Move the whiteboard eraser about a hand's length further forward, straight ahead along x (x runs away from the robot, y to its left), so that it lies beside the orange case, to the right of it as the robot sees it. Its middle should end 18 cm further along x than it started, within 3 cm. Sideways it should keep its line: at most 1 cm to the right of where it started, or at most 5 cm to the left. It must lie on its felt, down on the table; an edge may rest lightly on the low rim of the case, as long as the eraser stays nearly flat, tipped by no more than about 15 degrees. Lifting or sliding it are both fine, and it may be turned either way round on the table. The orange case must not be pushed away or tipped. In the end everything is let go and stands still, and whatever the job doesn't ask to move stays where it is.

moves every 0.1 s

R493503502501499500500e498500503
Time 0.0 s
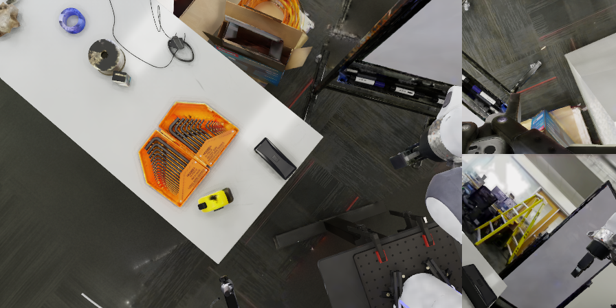C587 R604707261509599492409505458087e643616158

R474511508503496501500e494500510
R445524515507491502500e486501521
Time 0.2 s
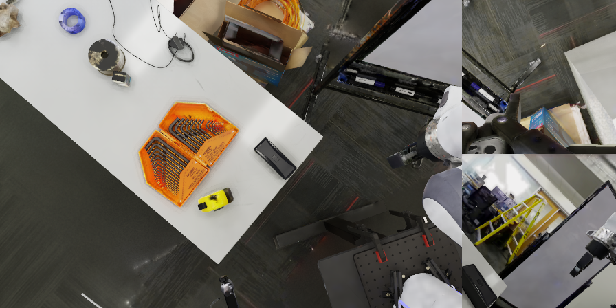C587 R601708263508599494410505456087e643616159

R413538517509487504500e478502532
R387550511511484506500e470505541
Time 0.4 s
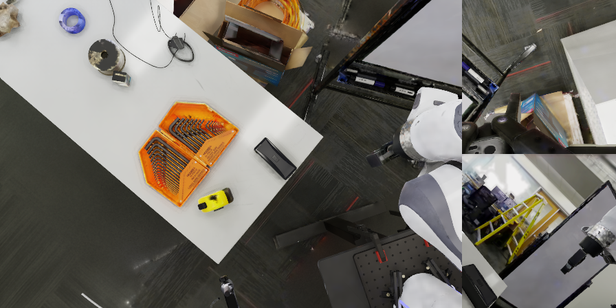C587 R588713265506600500414506449087e640617163

R371556501510482509500e464508545
R406542498507488507500e472507534
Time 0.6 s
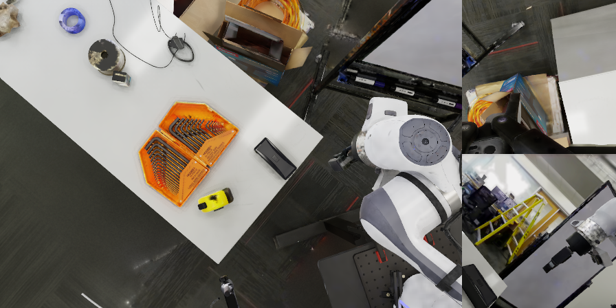C587 R573719265503600505418505443087e636617167

R409539490506488508500e471509531
R412534486506489509500e472510528
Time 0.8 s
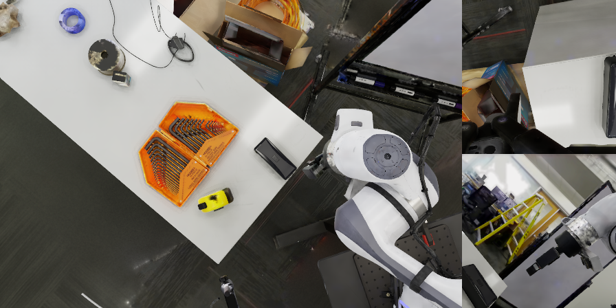C587 R559726263498600508422504438087e632618172

R413530481505489510500e472511525
R430525481503491508500e477510520
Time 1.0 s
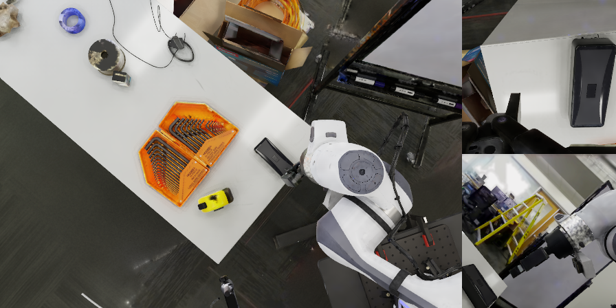C587 R542732259491599511427501432087e627620176

R458515490502495504500e485507514
R481506500
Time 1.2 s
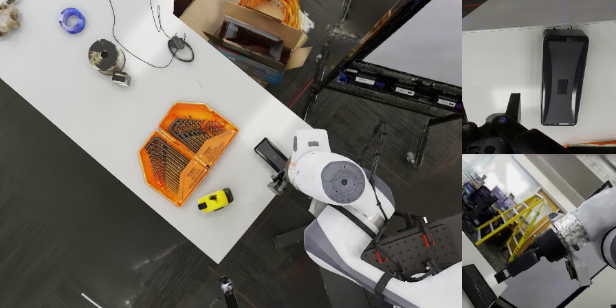C587 R536735256488599511429500429087e625621178

R494499506
R498497506
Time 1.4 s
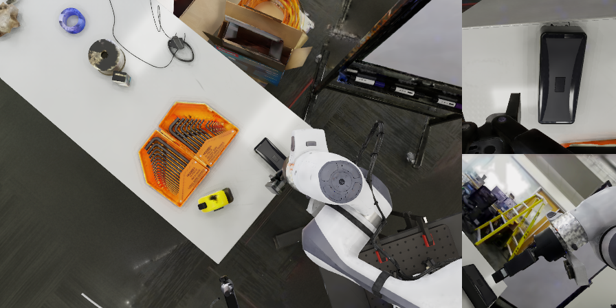C587 R535735256488599511429500429087e624621179

R499497505
R500499504
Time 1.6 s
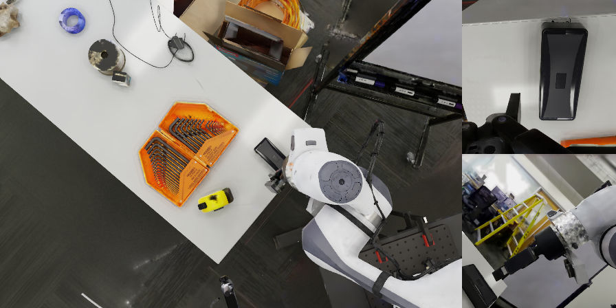C587 R535735257488599512429500429087e624621179

R500500502
hold
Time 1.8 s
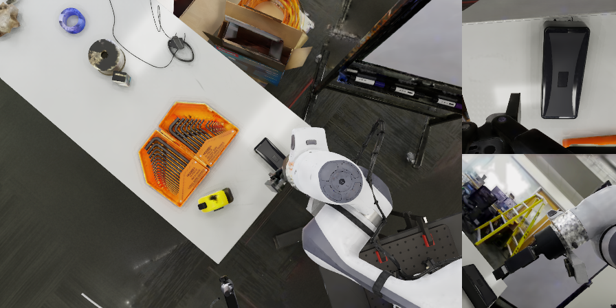C587 R535734257488599512429500430087e624621179

hold
hold
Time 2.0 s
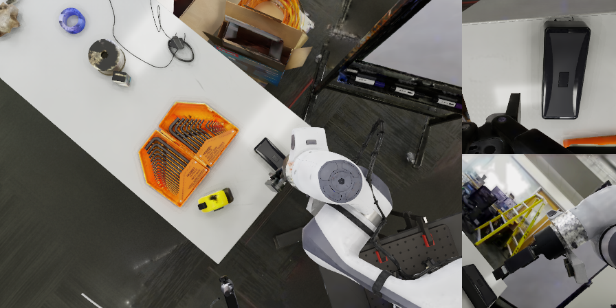C587 R535735258488599512429500430087e624621179

hold
hold
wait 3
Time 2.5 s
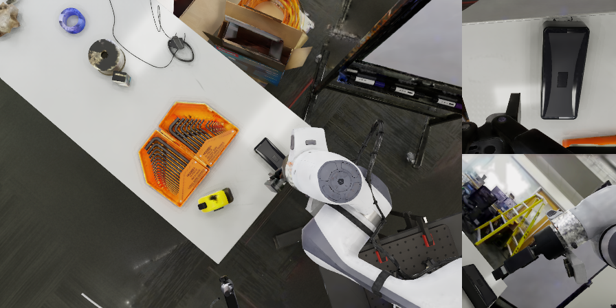C587 R535735257488599512429500430087e624621179

R499510503500500500485
R497520505500501500485
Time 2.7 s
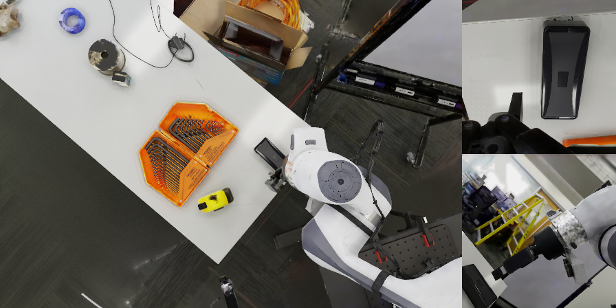C587 R535735258488599513429500430079e624622180

R495533508500501500488
R493542509
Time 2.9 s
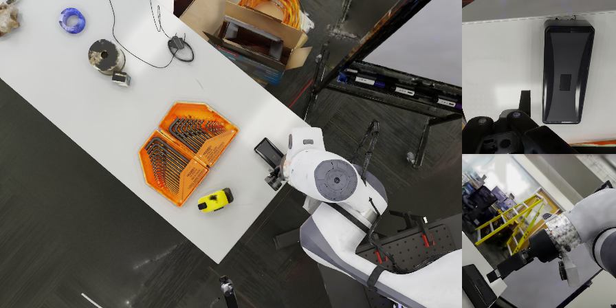C587 R534740259488598513429501430072e622623182

R493545509
R493544509
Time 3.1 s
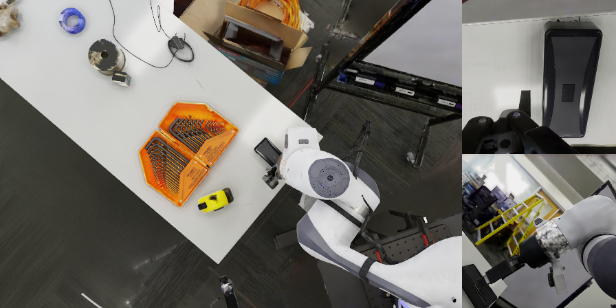C587 R533745259488598513428500430072e621624185

R495534508
R496526508
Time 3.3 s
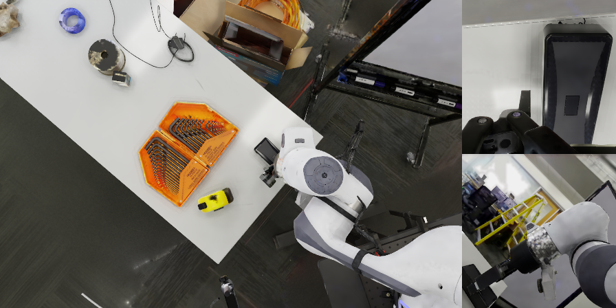C587 R532751260488599512428500430072e618627189

R498515506
R499507505
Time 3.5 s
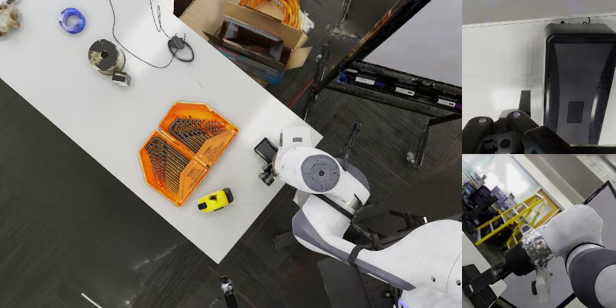C587 R531755261488599512428499430072e617628191

R501502504500500500460
R502500503501500500460
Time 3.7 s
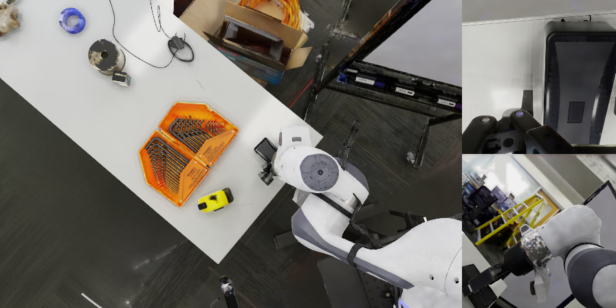C587 R531755261488599512428499430064e616629192

R502500502501500500460
R503501502500500499460
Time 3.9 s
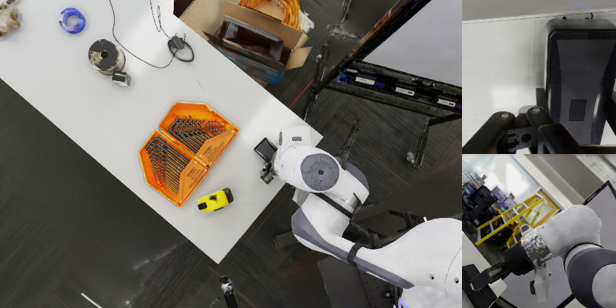C587 R531755261487598512428499430049e616629192

R503501501500500499460
R502500499500500499460
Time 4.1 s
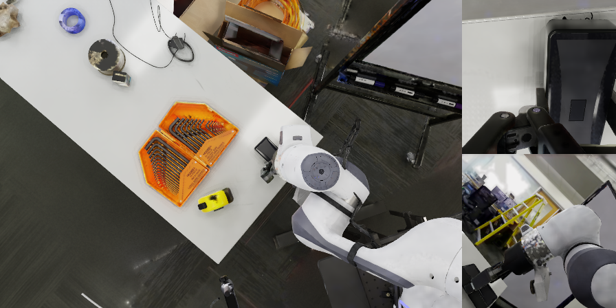C587 R531755262488598512428500431049e616629192

R501491498500500499460
R501482498
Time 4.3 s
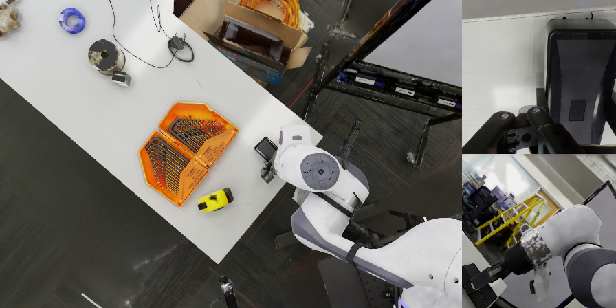C587 R531755262488598513428500430049e616629191

R502468498
R503455497
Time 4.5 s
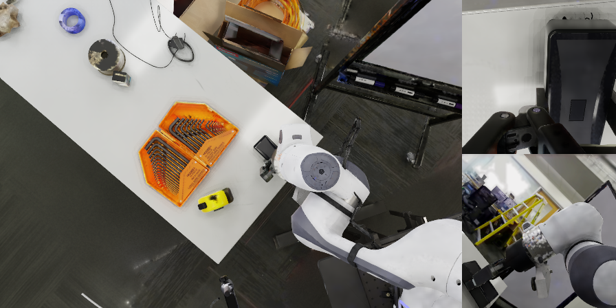C587 R531753263487598513428500430049e616628191

R504460495
R505471492
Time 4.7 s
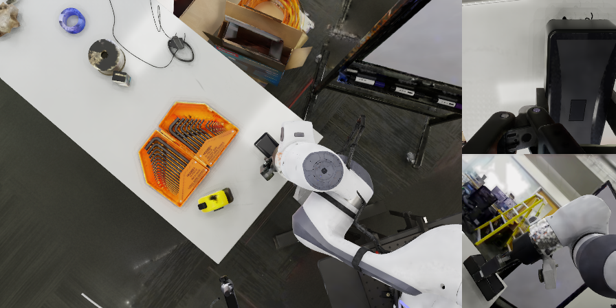C587 R531746264487598515427501431049e618626188

R504484490
R504493489497498499490
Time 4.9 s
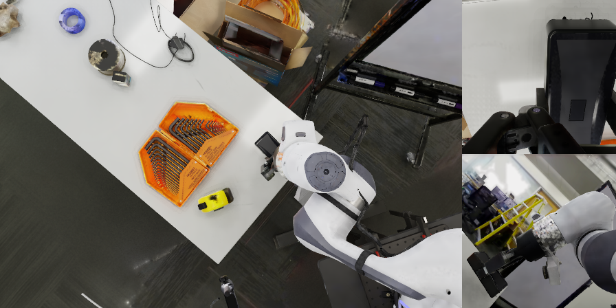C587 R531744264488598515427501432049e619626187

R503497489497498499490
R504497490497498499490
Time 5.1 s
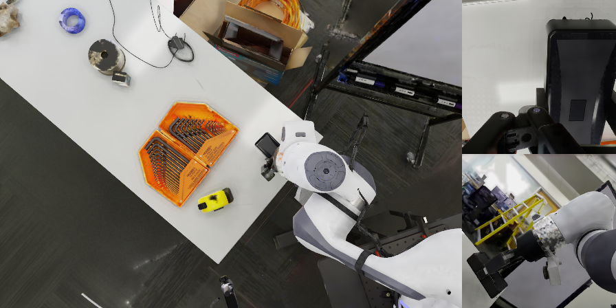C587 R531744263488598514428501431049e619626187

R503496491
R503495494
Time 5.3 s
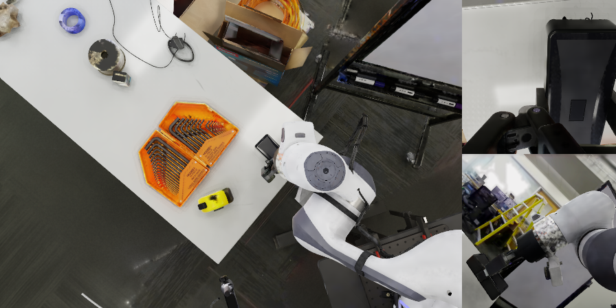C587 R531744262488598513428500430049e619625187

R503496496
R503498498
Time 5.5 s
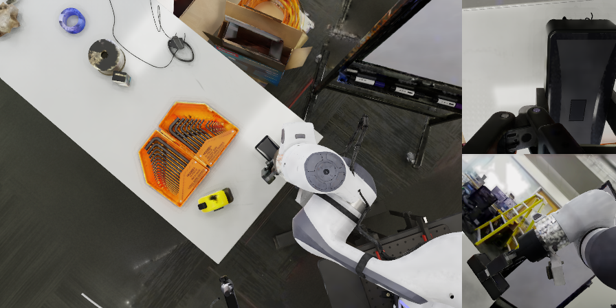C587 R531743262488599512428500430049e619625186

R503500500
R502501501
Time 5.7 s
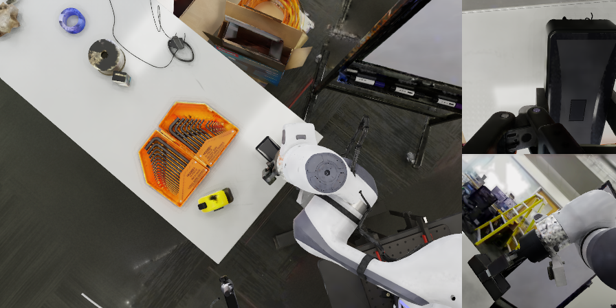C587 R532743261488599512428500430049e620625186

R501501502
hold
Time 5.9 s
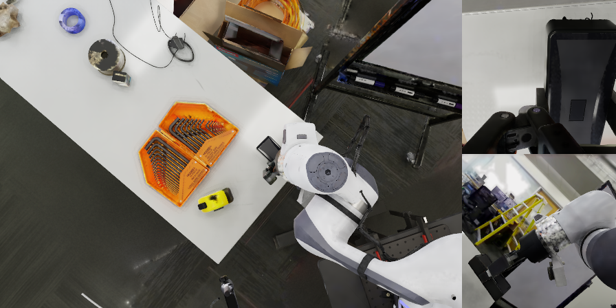C587 R532743261488599512428500430049e620625186

hold
hold
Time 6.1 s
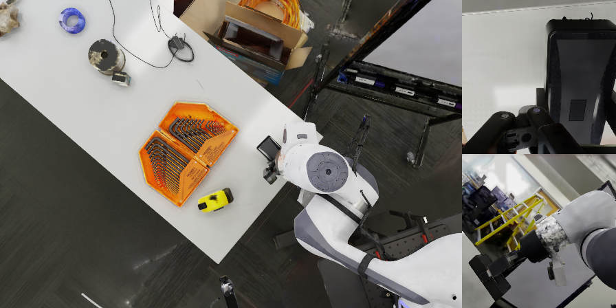C587 R532743261488599512428500430049e620625186

R498501500
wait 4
R496500509
R493499516
R487498530
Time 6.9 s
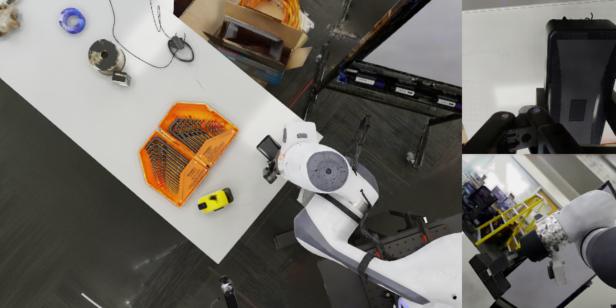C587 R532742262488598513428500430049e620625186

R481499541
R482501539
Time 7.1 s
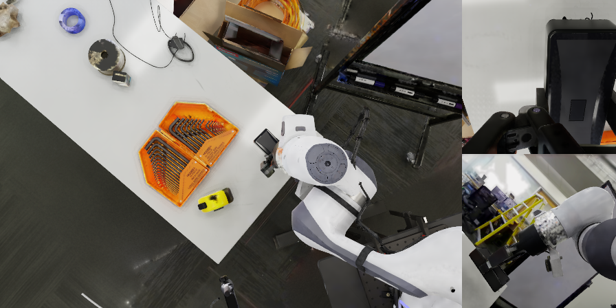C587 R529741267487598513428499431049e619626188

R481505543
R480506547
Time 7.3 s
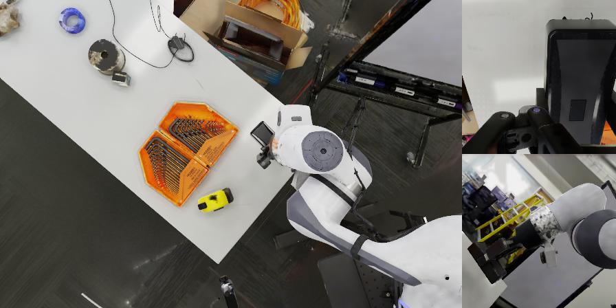C587 R527741272486598513428499431049e617628192

R480506549499500498490
R479507553
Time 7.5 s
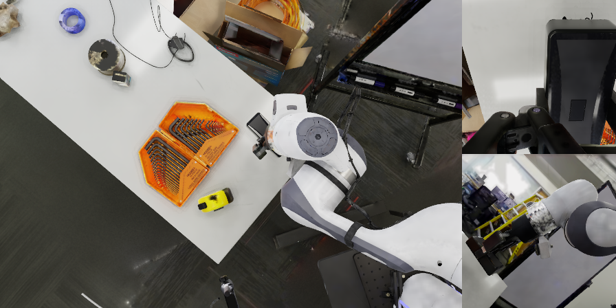C587 R525741276486598512428498431049e616630195

R478508554
R478509554
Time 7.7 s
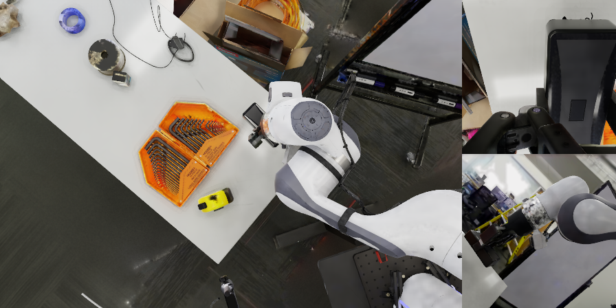C587 R522741284485598512428497431049e613635200

R478512554501500497490
R478514555501500497490
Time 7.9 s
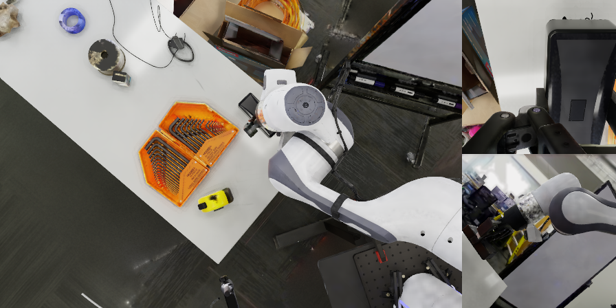C587 R519741291485598512427497431049e610639204

R482514546501500497490
R484517540501500497490
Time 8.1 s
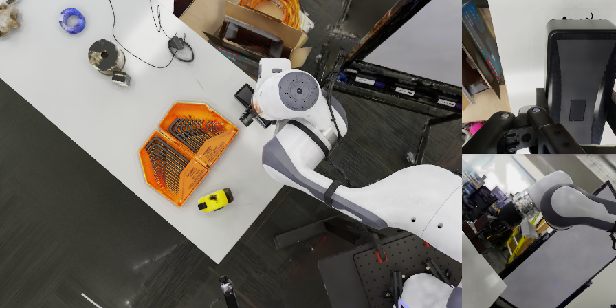C587 R517743297485598512427497432049e608644208

R485520535501500496490
R489525526501500496490
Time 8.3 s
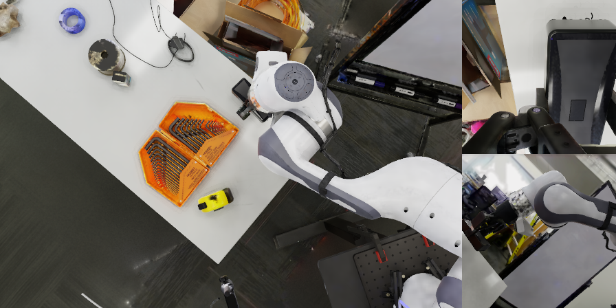C587 R516744300485598511427497432049e607647210

R492529519501499496490
R495530512502499496490
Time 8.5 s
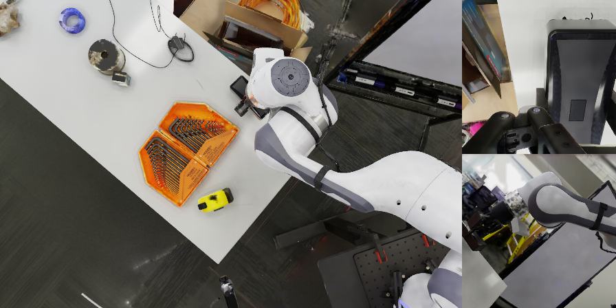C587 R515747302485598511427496432049e605651213

R498527509502499496490
R498521508503499496490
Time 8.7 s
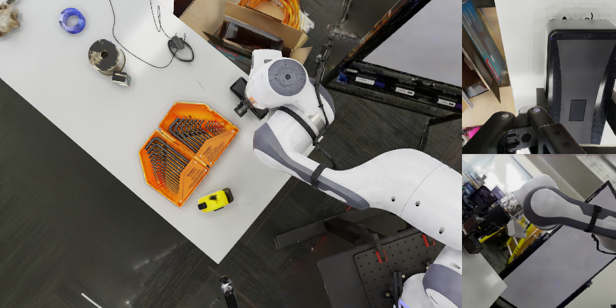C587 R515751302486599510427496432049e604653214

R498516508503500497490
R497512509503500498514
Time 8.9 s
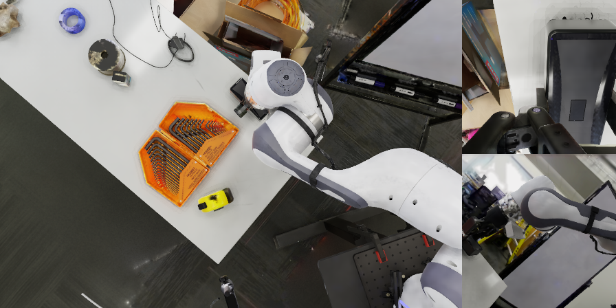C587 R515753302486599509427496432049e604654214

R497510509504500498509
R497509509504500498509
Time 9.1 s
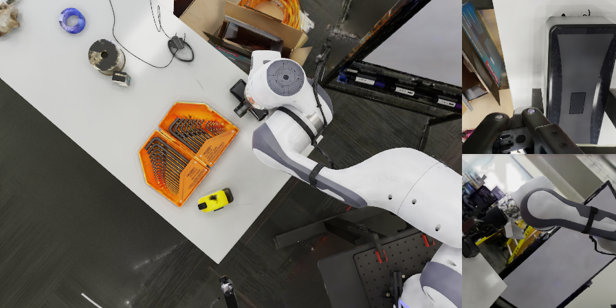C587 R515753302486599509427496432057e604654214

R498508508504500498500
R498508508504500498500
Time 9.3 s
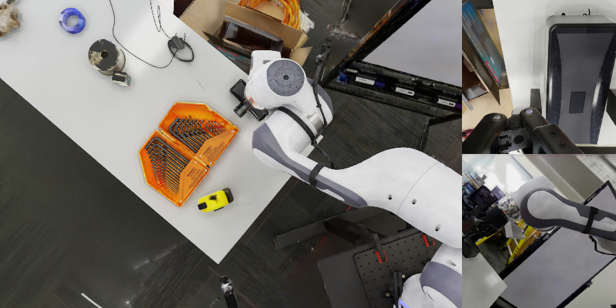C587 R515753302486599509427496432058e604654214

R498508508504500498500
R498499508503500498500
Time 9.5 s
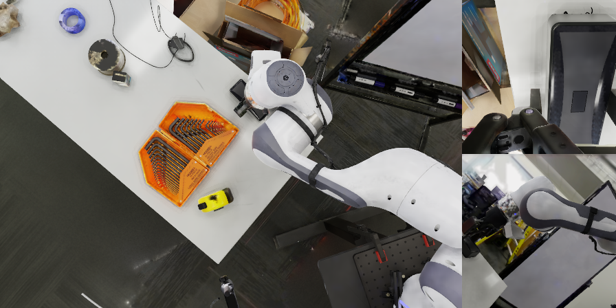C587 R515753303487599510427497431058e604654214

R498489506503500498500
R499469503502500498530
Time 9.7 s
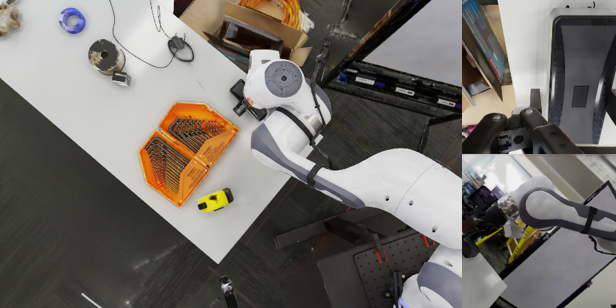C587 R514752304486598512428498431059e603654214

R503453499501500498530
R510440494500501498526
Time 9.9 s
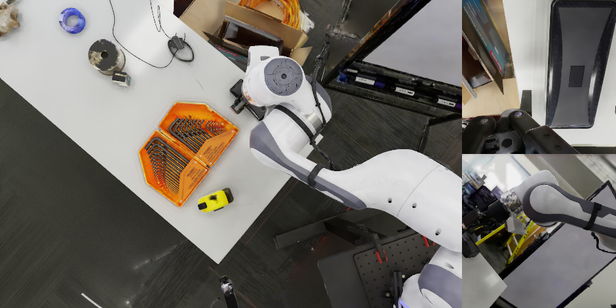C587 R513746305486598513428499431075e603653213

R514432489499501497517
R513449488498501497508
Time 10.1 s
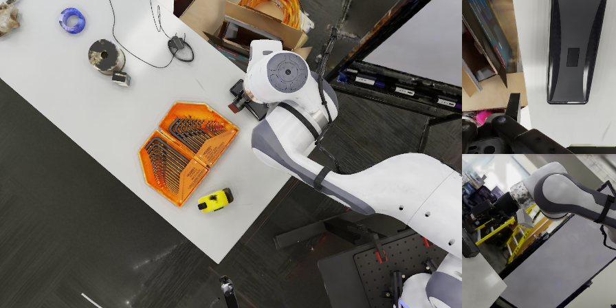C587 R514736305487598515428500431088e605649211

R511470488497500498500
R508490489497500498500
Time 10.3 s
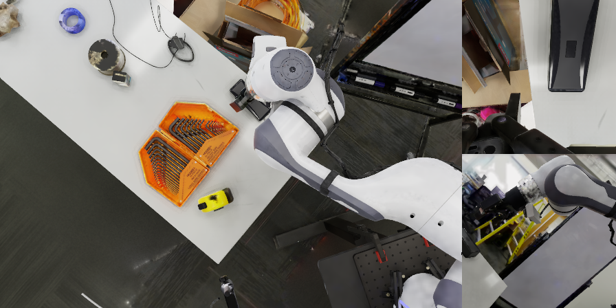C587 R515731305487598515428501431087e606647209

R506502490497500499500
R505504490497500499500
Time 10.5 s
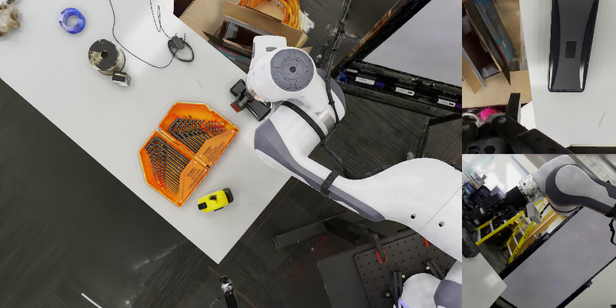C587 R515731304487598515428501431087e606647209

R505503491497500499500
R504501492497500499500
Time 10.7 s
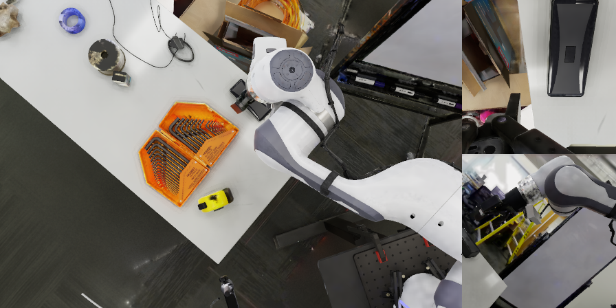C587 R515732304488598514428501431087e606647209

R503499494
R502498495
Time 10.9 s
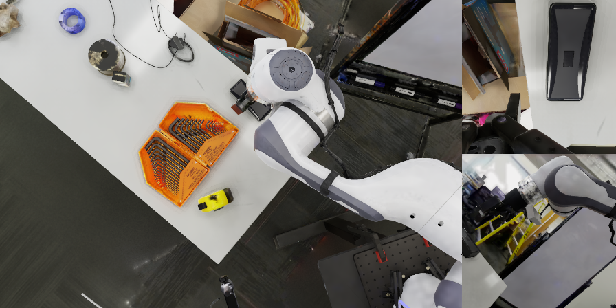C587 R516732303488599513427500431087e606647209

R502497497
R501497498
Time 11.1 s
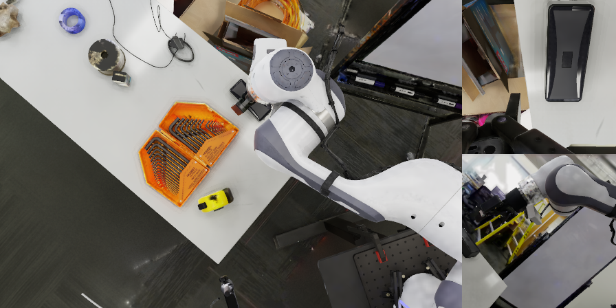C587 R516732302488599512427500431087e606646209

R501498499
hold
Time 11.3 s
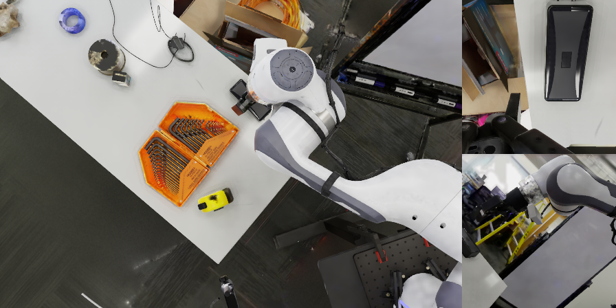C587 R516731302488599512427500431087e606646209

hold
hold
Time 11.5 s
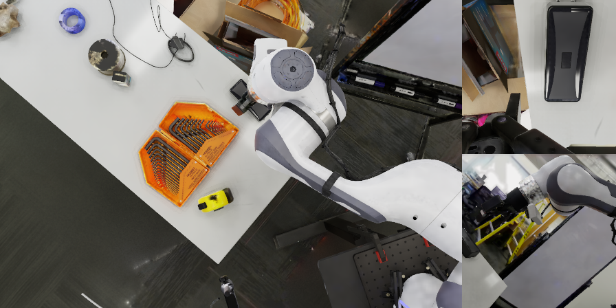C587 R516731302488599512428500431087e606646209

hold
hold
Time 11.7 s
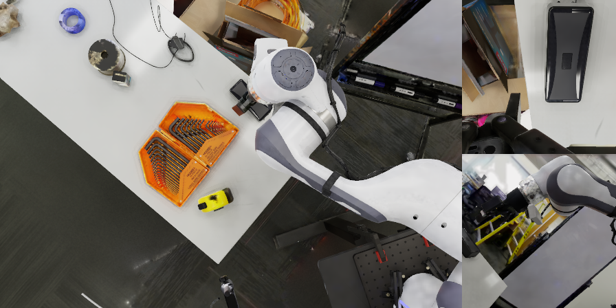C587 R516731302489599512428500431087e606646209

hold
hold
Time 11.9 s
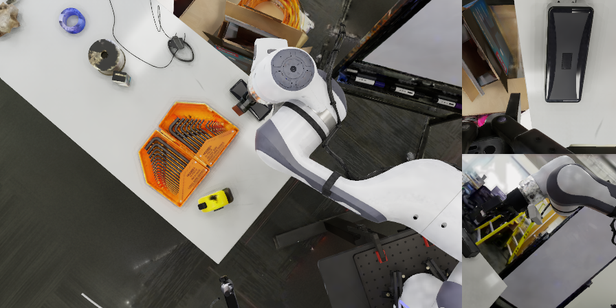C587 R516731302488599512428500431087e606646209

hold
hold
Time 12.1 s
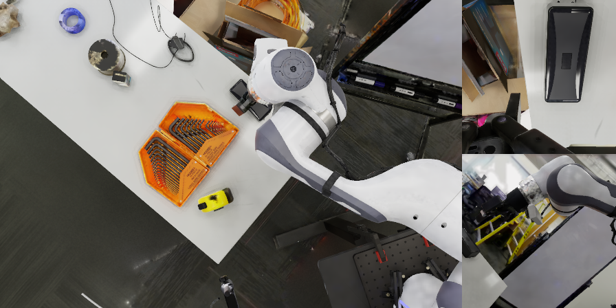C587 R516731302488599512428500431087e606646209

hold
hold
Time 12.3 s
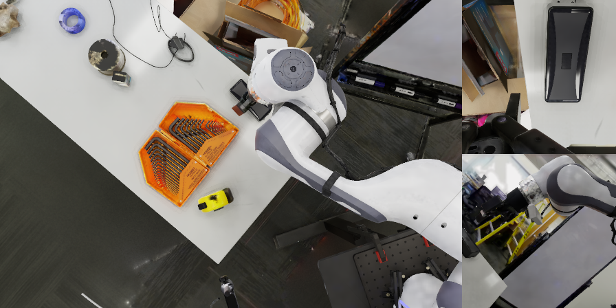C587 R516731302488599512428500431087e606646209

hold
hold
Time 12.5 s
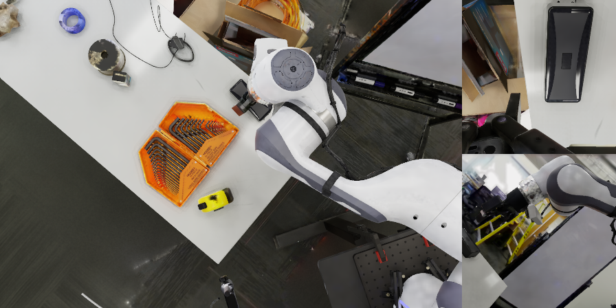C587 R516731302488599512428500431087e606646209

hold
hold
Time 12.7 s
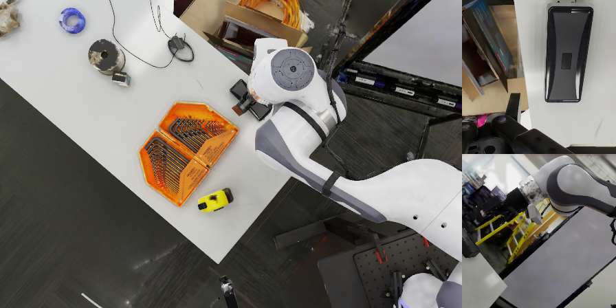C587 R516731302488599512428500431087e606646209

done
